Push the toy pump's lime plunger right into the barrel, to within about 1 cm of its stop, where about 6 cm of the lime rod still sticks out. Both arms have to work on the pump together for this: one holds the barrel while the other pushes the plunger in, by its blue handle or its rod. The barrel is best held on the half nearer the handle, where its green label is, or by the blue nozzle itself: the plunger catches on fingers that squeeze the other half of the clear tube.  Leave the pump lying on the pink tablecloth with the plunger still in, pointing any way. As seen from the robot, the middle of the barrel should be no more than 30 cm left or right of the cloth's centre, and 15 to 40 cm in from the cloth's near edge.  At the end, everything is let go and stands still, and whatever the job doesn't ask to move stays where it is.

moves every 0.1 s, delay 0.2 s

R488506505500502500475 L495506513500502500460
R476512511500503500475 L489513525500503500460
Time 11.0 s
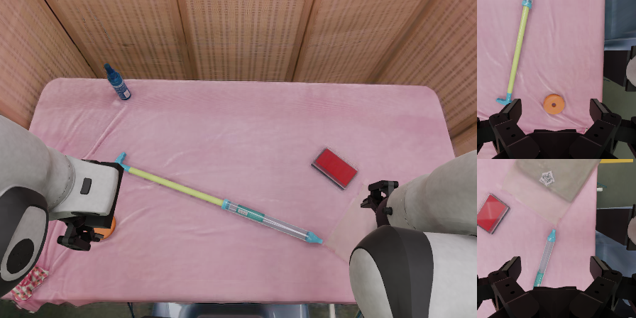C568 R559641272500600501493501400085e549558153 L434640281500600501492501400085e423558162

R478512510500502500478 L490512523499502500463
R480512510500503500488 L491511521499503500473
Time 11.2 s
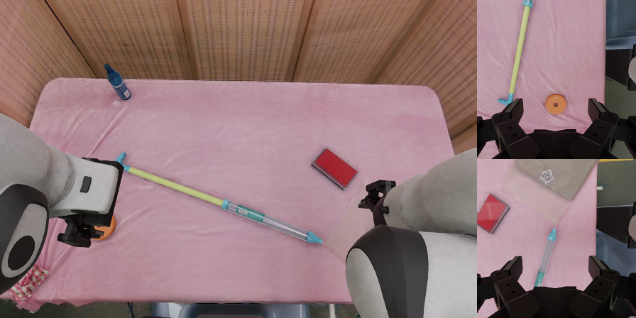C568 R556643273500600501491501400077e549557154 L433642284500600501490502400076e423557165

R479512510500504501500 L491510523500504500482
R469517513500504500500 L486518530500503500492
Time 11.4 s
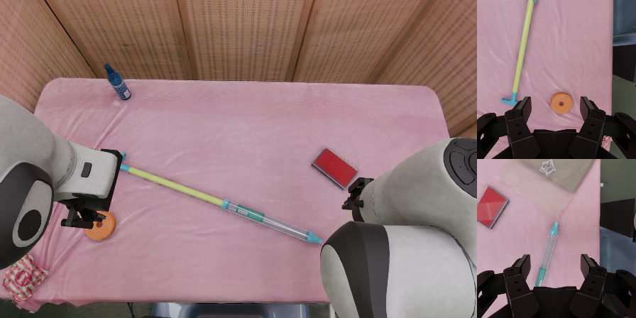C568 R551645275500600501490501401061e549556158 L431645289500600501489501401057e424554172

R481511509 L491514520
R484510509500502500500 L493510518500503500500
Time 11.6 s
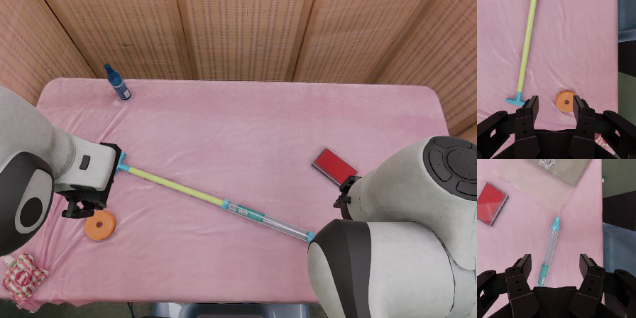C568 R546648277500600501487501401060e549555160 L429647294501600501486501401044e424553177

R480513510500504501500 L491512521500504500500
R471521513500504500500 L487521529500504500500
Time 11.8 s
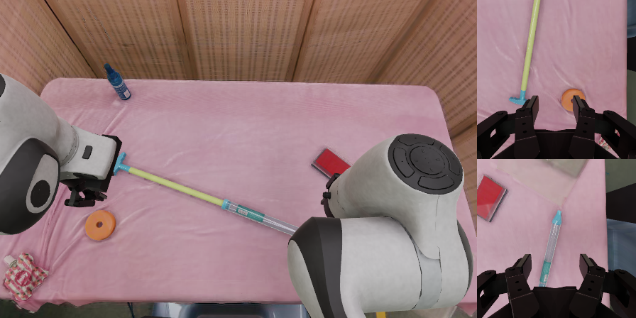C568 R542651279500600501484501401060e548553165 L427650299501600501484501401044e424551185

R481514509 L492516519
R485512508500503500500 L494512516500502500500
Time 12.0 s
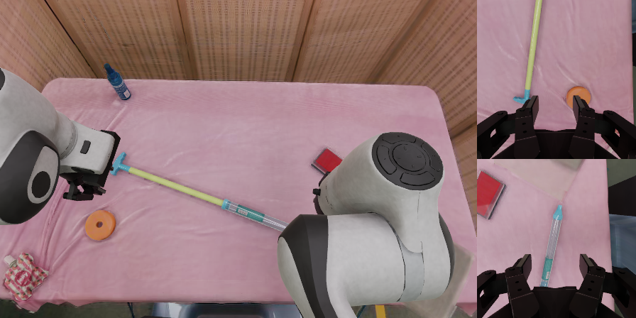C568 R536656282500600500482501402060e548552168 L424655305501600501481501402044e424550191

R481516509500504501500 L492515519500503500500
R474525512499504500500 L489525528499504500500
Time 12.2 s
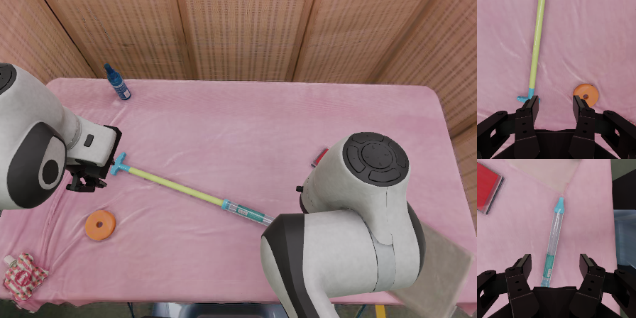C568 R534657283500600501480501402060e547552172 L423657307500600501480501402044e424550196

R483516509 L494518519
R487513508500502500500 L495514515500502500500
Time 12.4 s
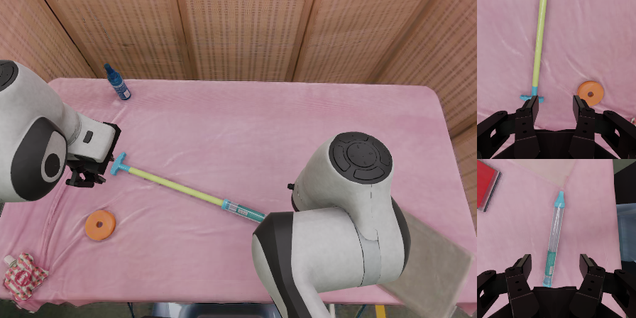C568 R529661284500600500478500403060e547551176 L421660311500600501477501403044e425550201

R485518508501503500500 L493518516501503500500
R478530509500504500500 L490529522500504500500
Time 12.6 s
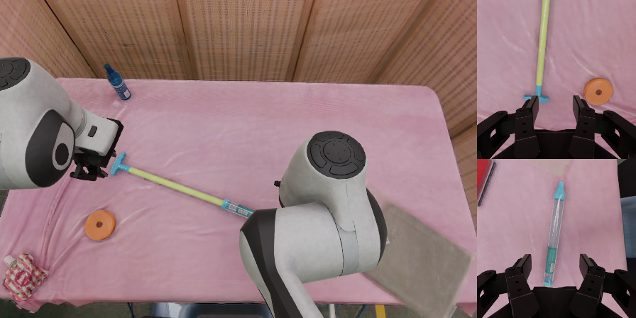C568 R526665286500600500476500403060e546550181 L420664315500600500476500403044e425550208

R486520507 L495521516
R491516507500502500500 L497517513500502499500
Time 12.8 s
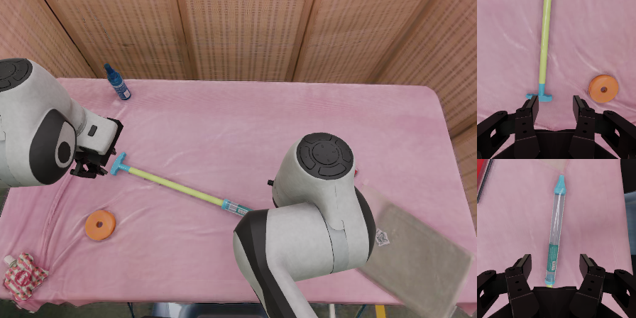C568 R521672288500600500473500404060e546550187 L418671320500600500472500404044e425551214

R489520507500504500500 L495521513500503499500
R484533508500504499500 L492534517500504500500
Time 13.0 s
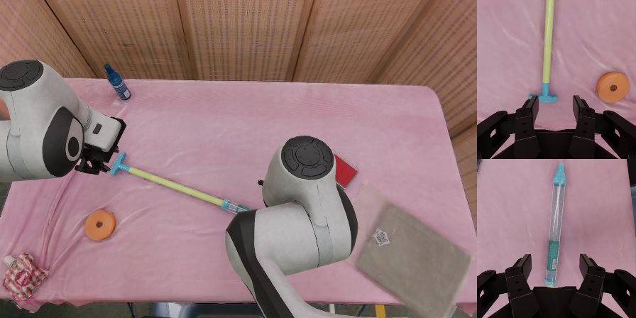C568 R519674289500600500472500404060e545550191 L417673322500600500471500404044e426552219

R490522507 L496523513
R494519506501502500500 L499518508500502500500
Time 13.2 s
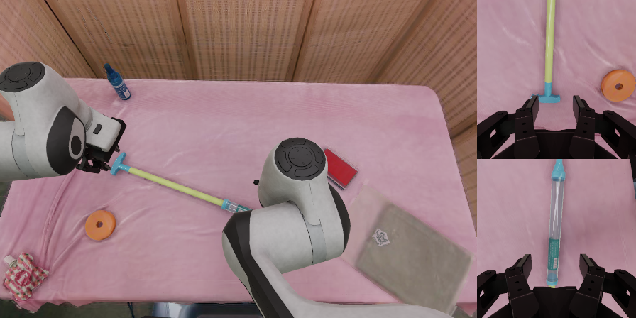C568 R516679290500600499469499405060e545550196 L416679324500600500469500405044e426553223

R495521504500503500500 L498521506
R493530503 L497530508500502499500
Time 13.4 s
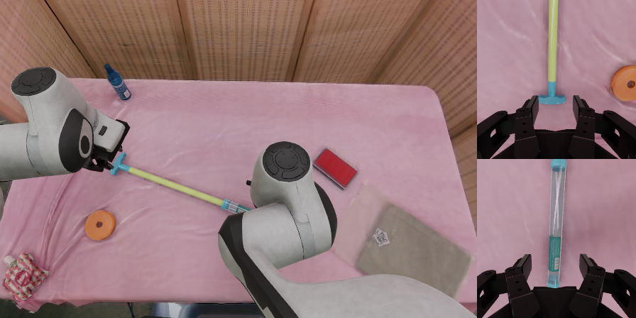C568 R515684291500600500467500405060e545551202 L415683327500600500467500406044e426555229

R494524504500502500500 L498526509
R497509504 L500509505
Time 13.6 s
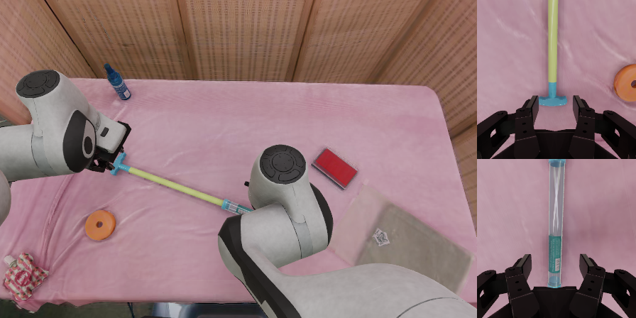C568 R513689291500600499466499406060e545552206 L414688328500600500466500406044e426557233

R499507502 L500507502
R499510501 L500511501
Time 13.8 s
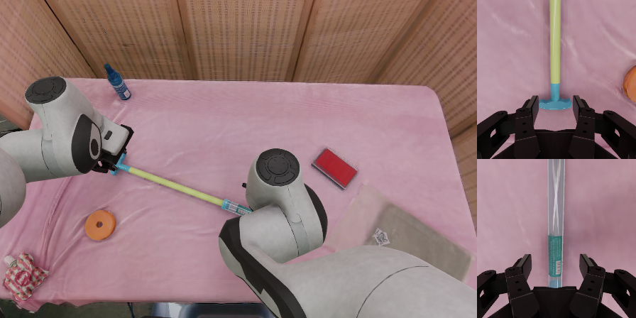C568 R512693292500600499464499407060e545553211 L414693330500600501465501406044e427559237

R499514501 L500515501
R499511502 L500512502
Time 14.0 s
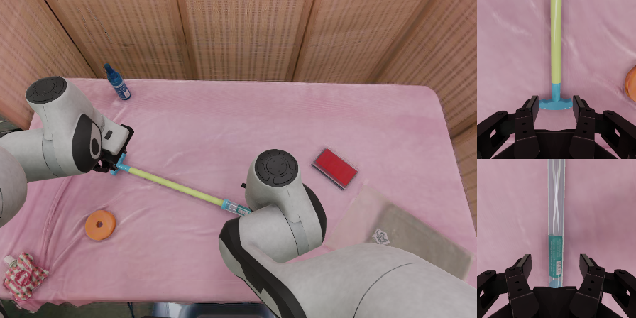C568 R512694292500600499464499407060e545554213 L414694330500600500465500406044e427559238

R500507502 L501507502
R499506502 L500507501
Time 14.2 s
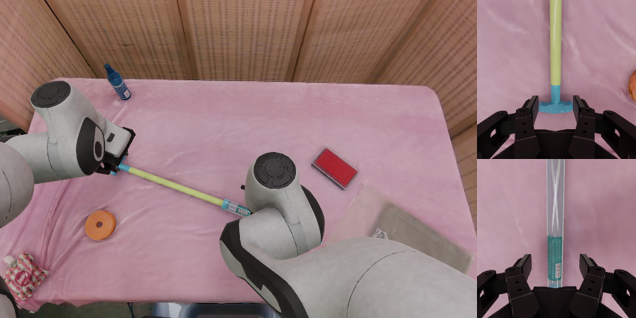C568 R512697292500600499464499407060e545554215 L414697330500600500465500406044e427560240

R499508501 L500508501
R499508501 L500509501
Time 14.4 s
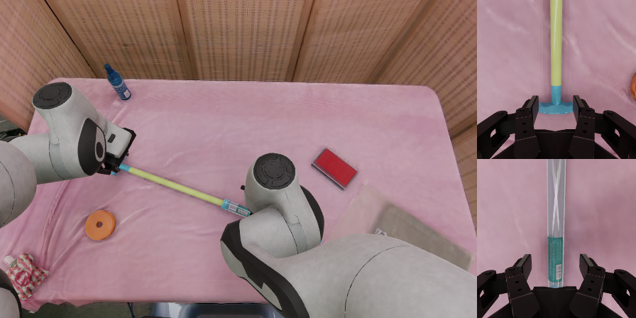C568 R512698292500600499464499407060e545555216 L414698330500600500465500406044e427561241

R500506502 L501506502
R500503502 L501503502
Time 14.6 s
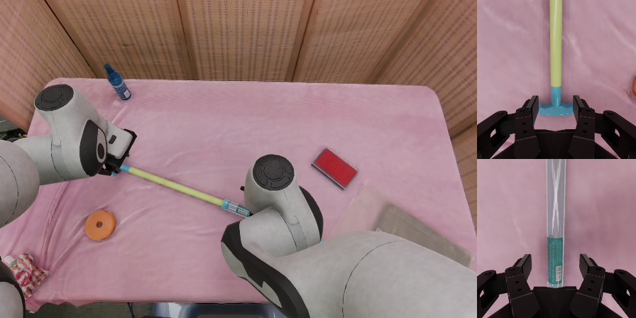C568 R512700292500600499464499407060e545555218 L414700330500600500465500406044e427562242

hold
hold
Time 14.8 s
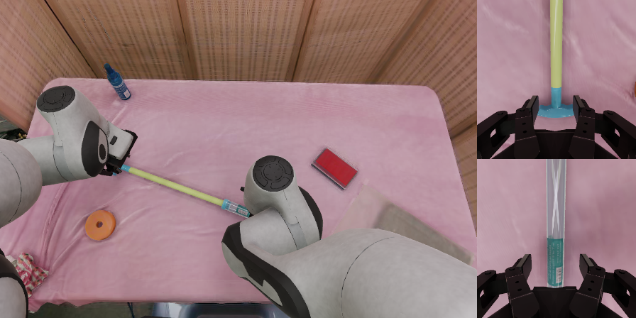C568 R512701292500600499464499407060e545556219 L414701330500600500465500406044e427562242

hold
hold
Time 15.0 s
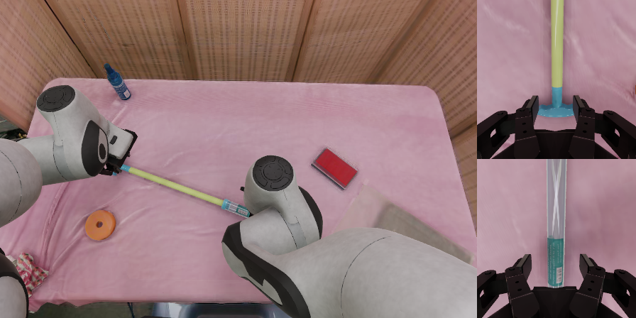C568 R512701292500600500464499407060e545556219 L414701330500600501465501406044e427562242

hold
hold
hold
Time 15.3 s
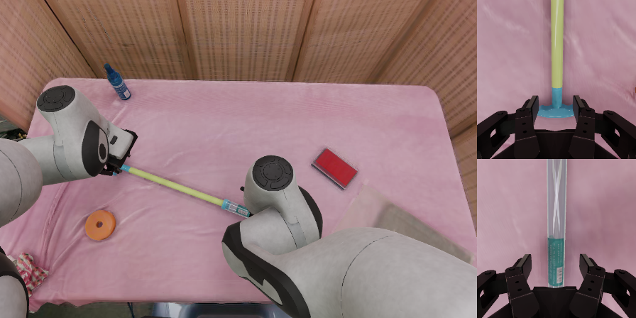C568 R512701293500600500464500407060e545556219 L414701330500600500465501406044e427562243

hold
R502508500 L500509499
R504515500 L500517499
R504513500 L500515500
R501510501 L500510501
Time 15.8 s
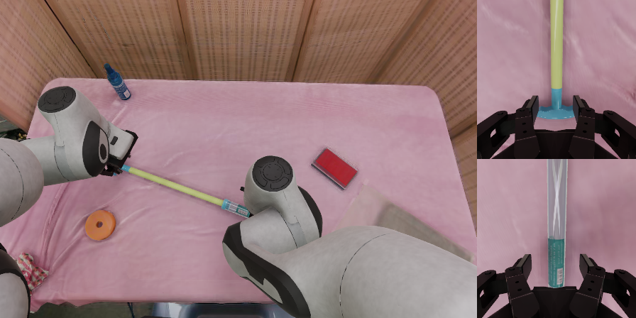C568 R512703293500600499464500407060e545556221 L414703330501600500465500406044e427563244

R499508501 L500507501
R500511500 L499510500
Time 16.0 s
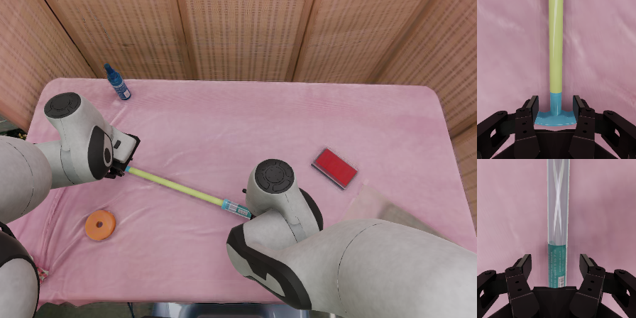C568 R513706293500600499464499407060e545558224 L414706330500600500465500406044e427565246

R501510500 L500510501
R501505501 L500505501
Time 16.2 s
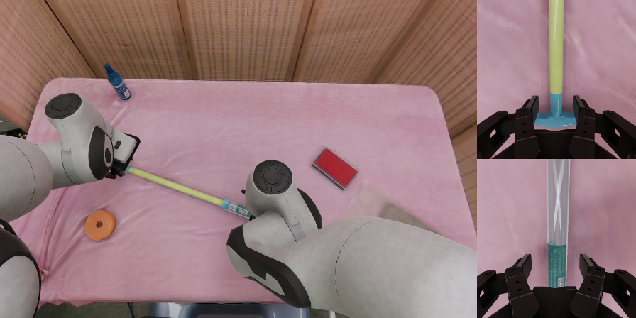C568 R513708293500600499464499407060e545559225 L414708330501600500465500406044e427565247

R499505500 L500505501
R499506500 L500507500
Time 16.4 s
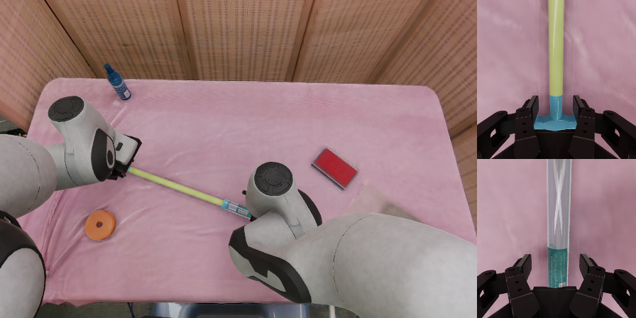C568 R513710293500600500464499407060e545559227 L414710330500600500465500406044e427566248

R500508500 L500508501
R500505501 L500505501
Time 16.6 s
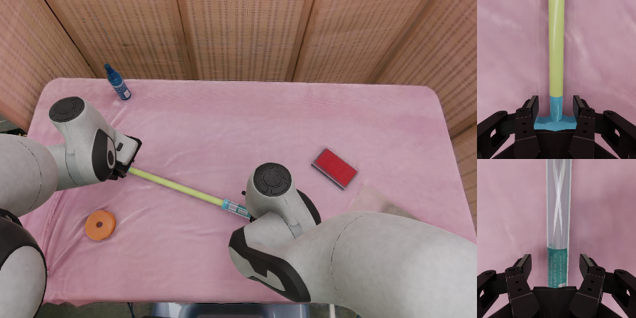C568 R513711292500600499464499407060e545560228 L414711330500600500465500406044e427567249

R500502501500499500460 L500501501500500500460
R500500501500499500460 L500500500500500500460
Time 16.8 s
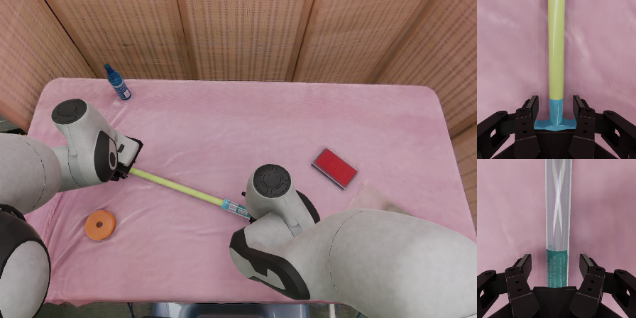C568 R513713292500600499464499407060e545561229 L414713330500600500465500406044e427568250

R500500500500500500460 L500500500500500500460
R501500500500500500460 L500501500500500500470
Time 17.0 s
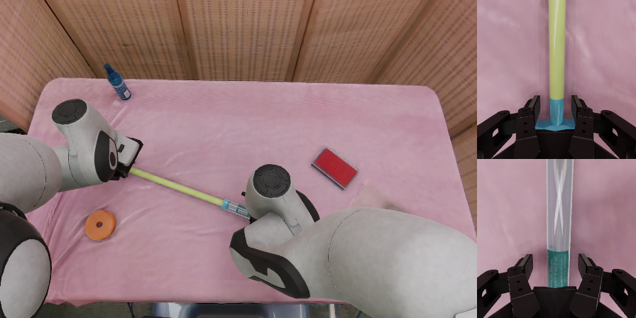C568 R513713293500600500465500406047e545561230 L414713330501600500465500406031e427568250

R501500500500500500462 L500501500500500500479
R500500500500500500472 L500501499500501501482
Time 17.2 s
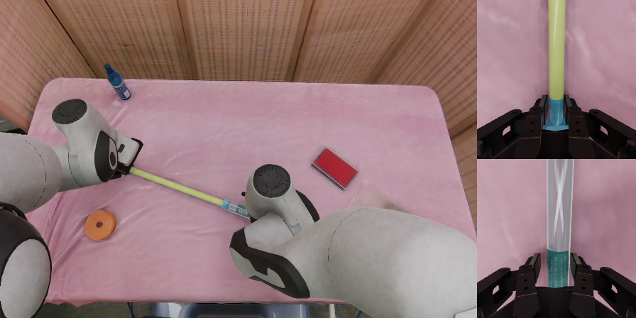C568 R513713293500600500465500406033e545561230 L414713330501600500465500406019e427568250

R500500500500500500473 L500501499500501501482
R500500500500500500473 L500501499500500500482
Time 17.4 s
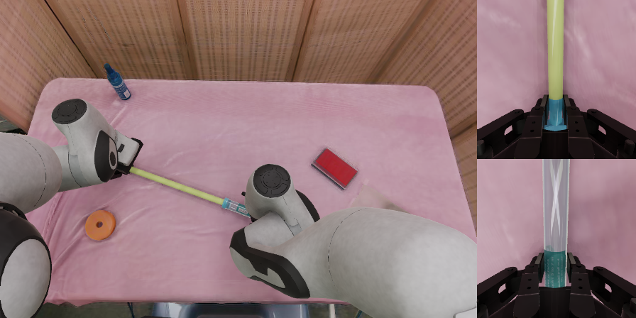C568 R513713293500600500465500406027e545561230 L414713330501600500465500406018e427568250

R500500500500500500473
hold
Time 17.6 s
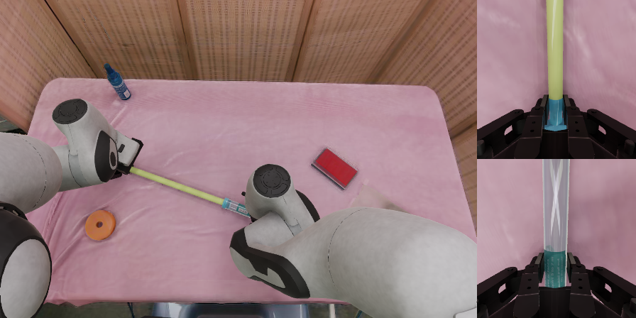C568 R513713293500600500465500406027e545561230 L414713330500600500465500406018e427568250

L502498498
L505496497
L516496494
L525496492
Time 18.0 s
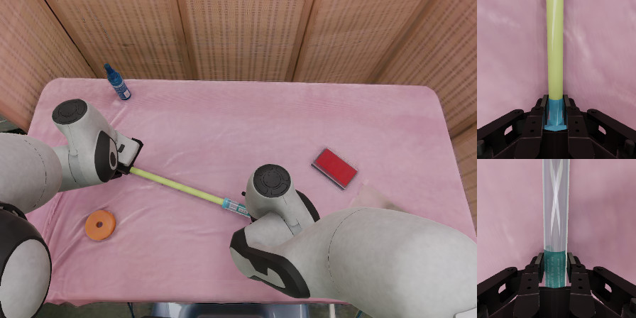C568 R513713293500600500465500406027e545561230 L414713330500600500465500406018e427568250

L533496489
L534496488
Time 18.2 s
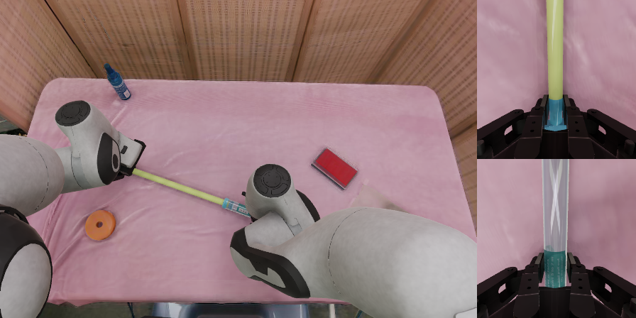C568 R513713293500600500465500406027e545561230 L417713328500600500465500406018e428567249

L528497490
L528497490
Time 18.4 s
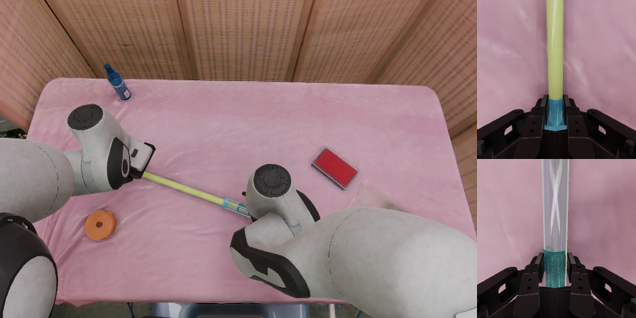C568 R513713293500600500465500406027e545561230 L424713326501600500465500406018e430566248

L529497490
L529497490
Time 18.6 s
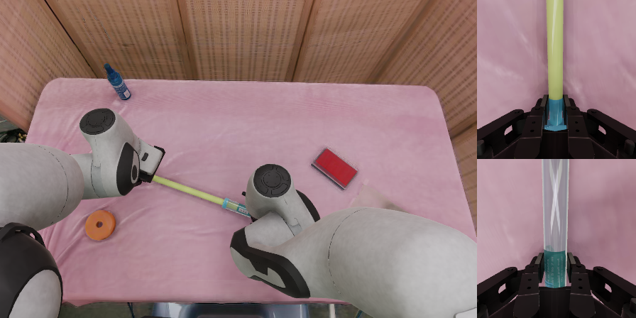C568 R513713293500600500465500406027e545561230 L431712323501600500465500406018e433565246

L529497490
L530498489
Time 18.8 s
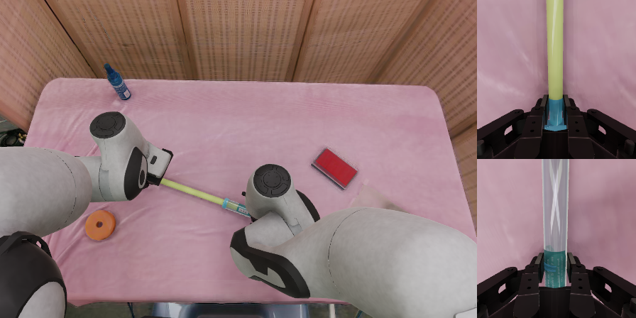C568 R513713293500600500465500406027e545561230 L436712321501600500465500406018e434564245

L528498490
L530498489
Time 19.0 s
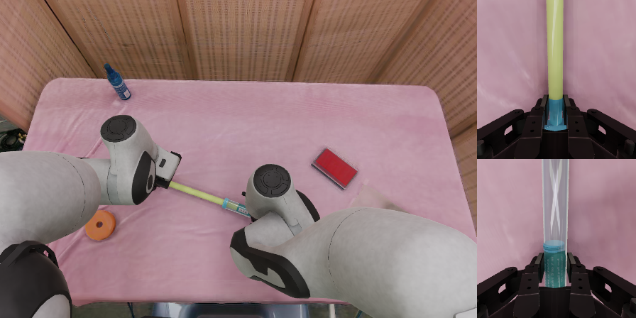C568 R513713293500600500465500406027e545561230 L442712319501600500465500406018e436564244

L529498489
L528498490
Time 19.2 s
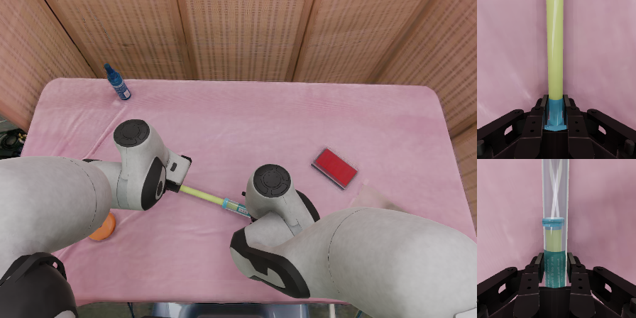C568 R513713293500600500465500406027e545561230 L448712317501600500465500406018e438563243

L529499490
L526499490
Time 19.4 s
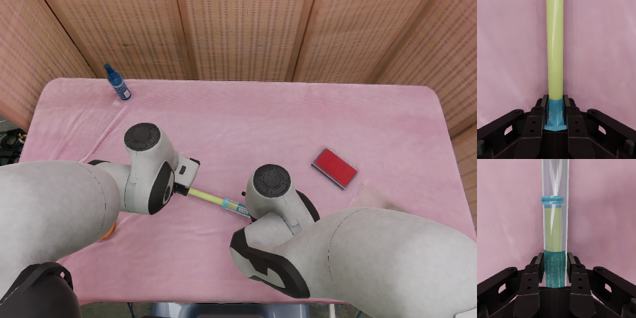C568 R513713293500600500465500406027e545561230 L456712314501600500465500406018e440563241

L526499490
L517499494
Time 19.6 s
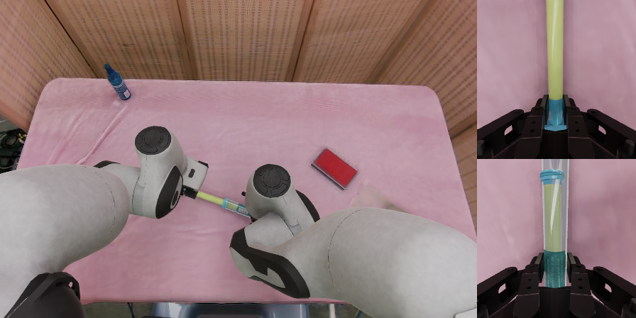C568 R513713293500600500465500406027e545561230 L461712312501600500465500406018e442562240

L512499495
L511499495
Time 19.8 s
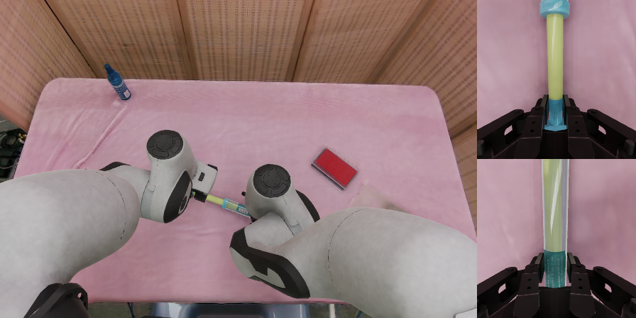C568 R513713293500600500465500406027e545561230 L465712311501600500465500406018e443562240

L514499494
L511499496
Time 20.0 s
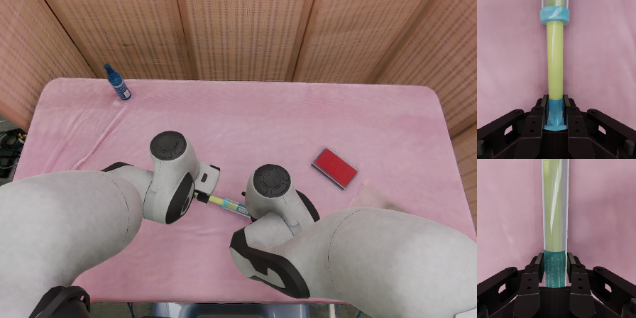C568 R513713293500600500465500406027e545561230 L466712310501600500465500406018e443562240

L508499497
L508500497
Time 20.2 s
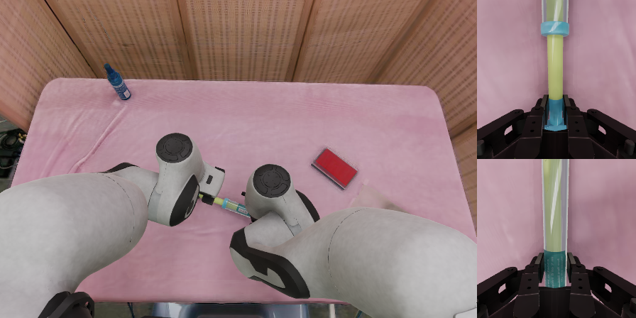C568 R513713293500600500465500406027e545561230 L469712309501600500465500406018e444562239

L509500497
L509500497
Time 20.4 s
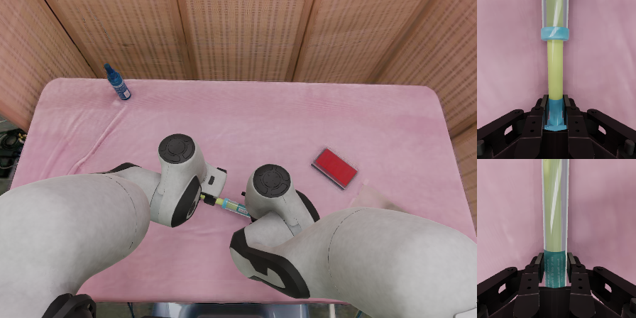C568 R513713293500600500465500406027e545561230 L470712309501600500465500406018e445562239

L507500497
L507500497
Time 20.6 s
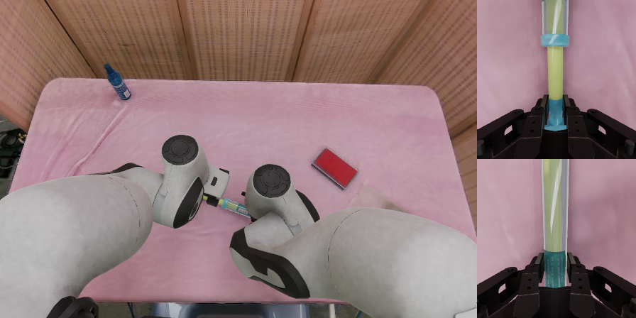C568 R513713293500600500465500406027e545561230 L471712309501600500465500406018e445562239

L507500497
L507500497
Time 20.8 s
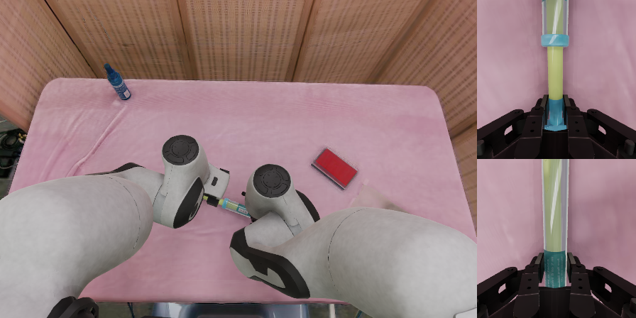C568 R513713293500600500465500406027e545561230 L471712308500600500465501406018e445562239

L507500497
L507500497
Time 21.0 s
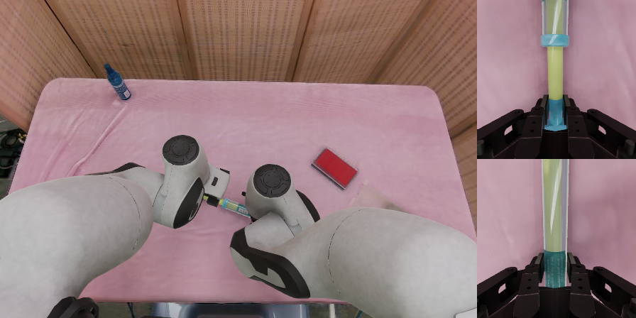C568 R513713293500600500465500406027e545561230 L471712308500600500465501406018e445562239

L507500497
L506500497
L506500497
L506500497
L506500497
L506500497
L506500497
L506500497
R500500500500500500533 L503500499500501500526
R500500501500500500533 L500500500500501500526
R500499501500500500533 L500500500500501500526
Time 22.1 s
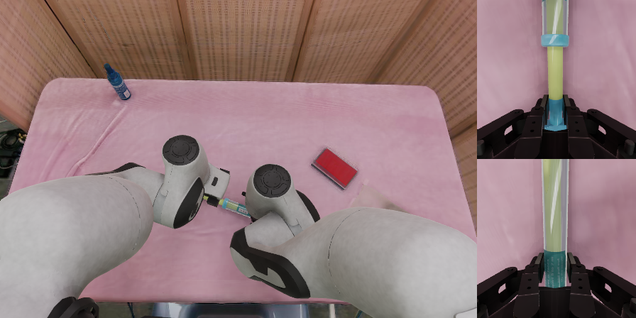C568 R513713293500600500465500406027e545561230 L471712308500600500465501406018e445562239

R503499500500500499524 L500498502500500500517
R503491500500500499540 L500489502500500500540
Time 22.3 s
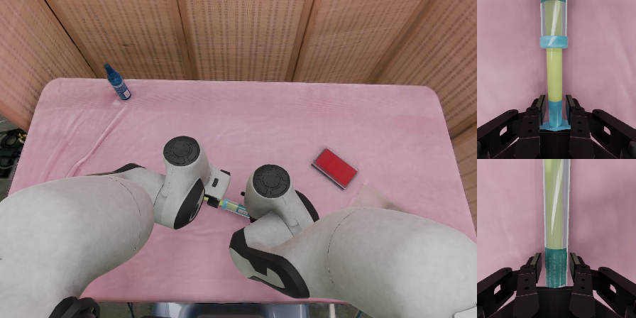C568 R512713293499600500465500406044e545561230 L471712308500600500464500407036e445562239

R503482500500500500531 L500481502500500500540
R503468499500500500523 L498466502500500500540
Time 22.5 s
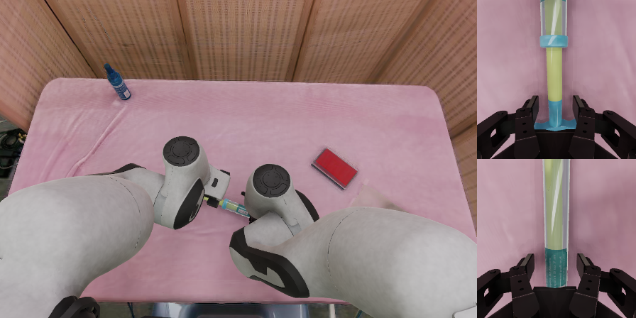C568 R512712293500600500465500406058e545561229 L471712308500600500465500407045e445562238

R504460497499500500514 L496458501500500500530
R506457495499500500505 L494455502500500501521
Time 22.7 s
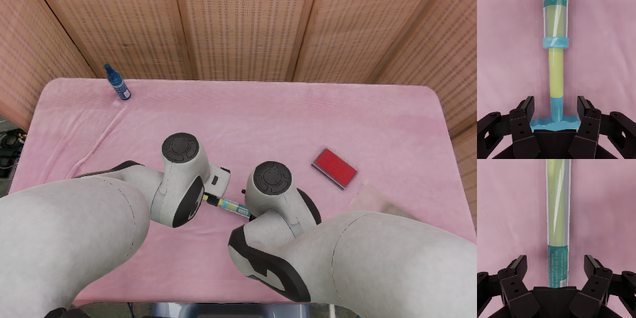C568 R513708294500600500465500406075e545559225 L471708308501600500464500407059e443560236

R507458495 L492456503500500501512
R511466495 L489464504
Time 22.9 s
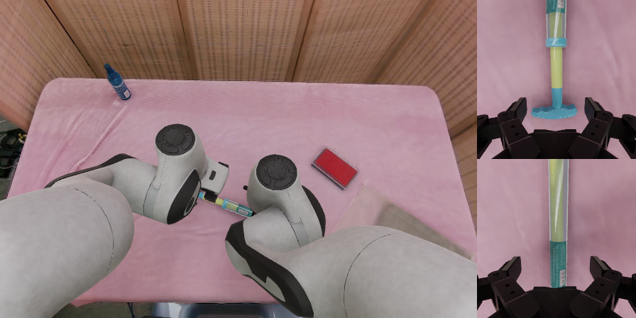C568 R514696293500600500465500406085e545554215 L470696309501600500464500407082e440556228

R512472494 L488469504
R507487496 L492484502
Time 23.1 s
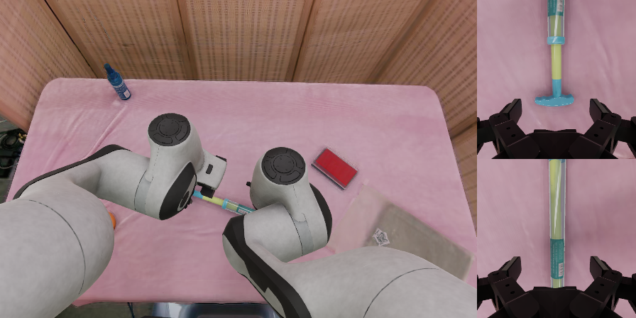C568 R515690293500600500465500406085e545552209 L469690309500600500464500407085e437554224

R503497498 L498495501
R500503500
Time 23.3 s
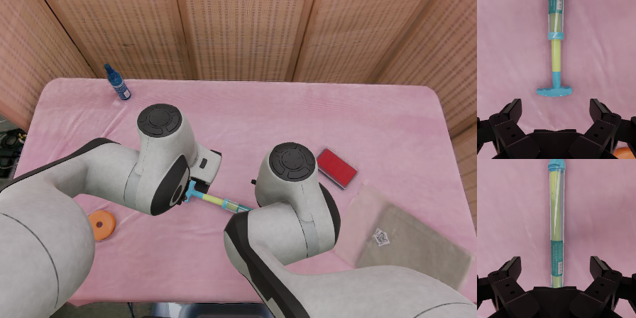C568 R517685292500600500465500406085e545551203 L467685310500600500465500406085e435553221

L500499502
L500497502
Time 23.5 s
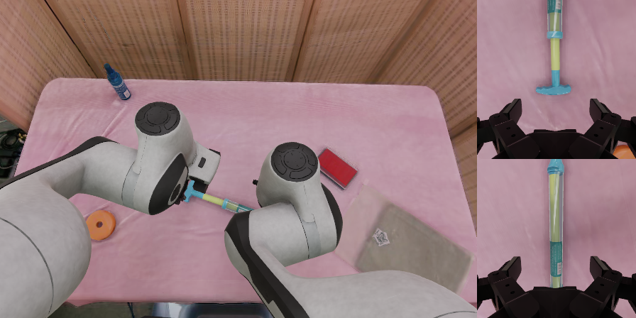C568 R517685291500600499465499406085e545551202 L467685310500600500464500407085e435553220

L500497502
L499498501
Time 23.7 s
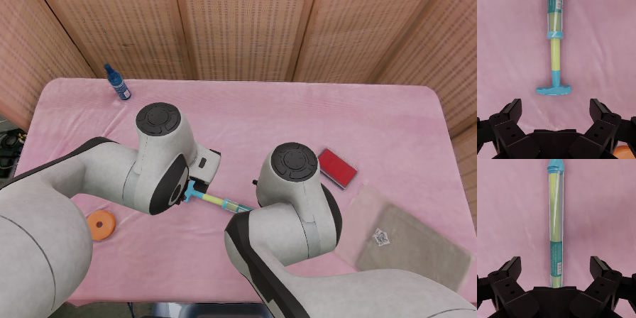C568 R517685291499600499465499406085e545551203 L467685310500600500464500407085e435553220

hold
hold
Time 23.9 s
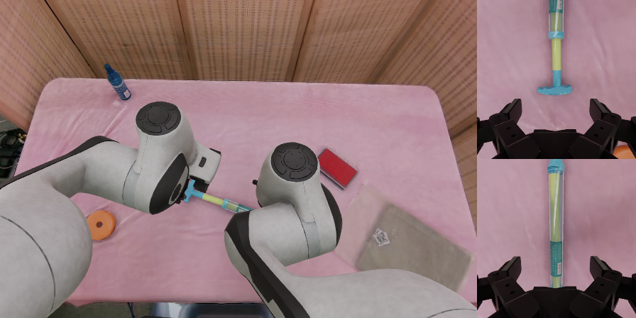C568 R517685291499600499465499406085e545551203 L467685310500600500464500407085e435553220

hold
hold
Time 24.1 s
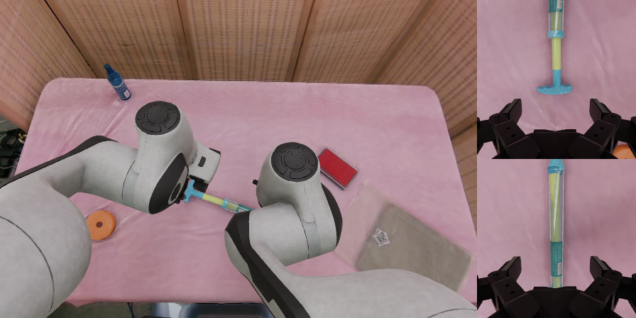C568 R517685291499600499465499406085e545551203 L466685310500600500464500407085e435553220

hold
hold
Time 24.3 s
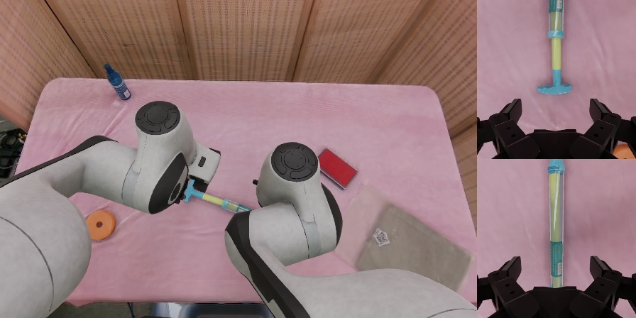C568 R517685291499600499465499406085e545551203 L466685310500600500464500407085e435553220

hold
hold
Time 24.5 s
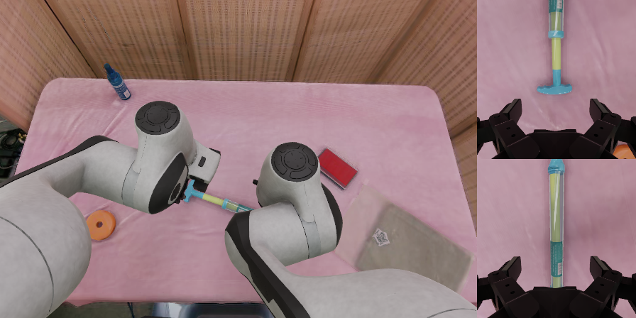C568 R518685291500600499465499406085e545551203 L466685310500600500464500407085e435553220

hold
hold
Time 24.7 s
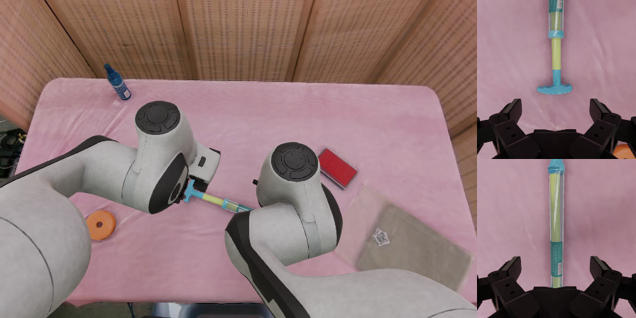C568 R518685291500600499465499406085e545551203 L466685310500600500464500407085e435553220

hold
hold
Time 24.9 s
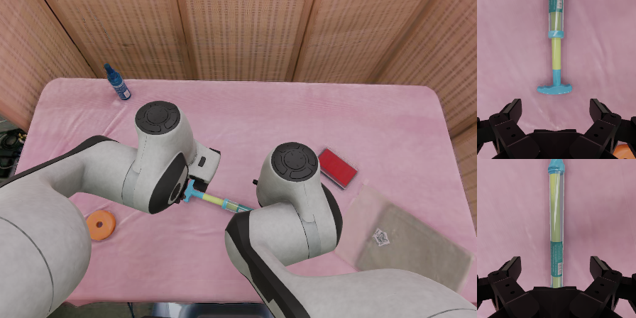C568 R518685291500600499465499406085e545551203 L466685310500600500464500407085e435553220

hold
hold
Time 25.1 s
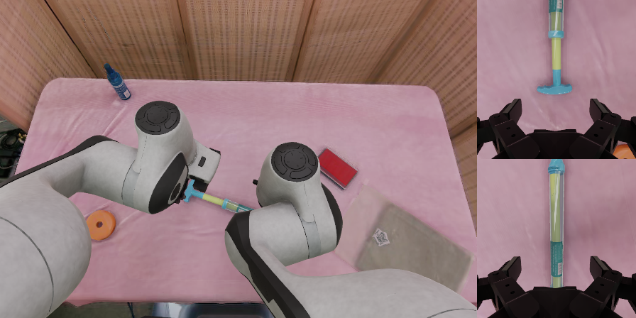C568 R518685291500600499465499406085e545551203 L466685310500600500464500407085e435553220

done
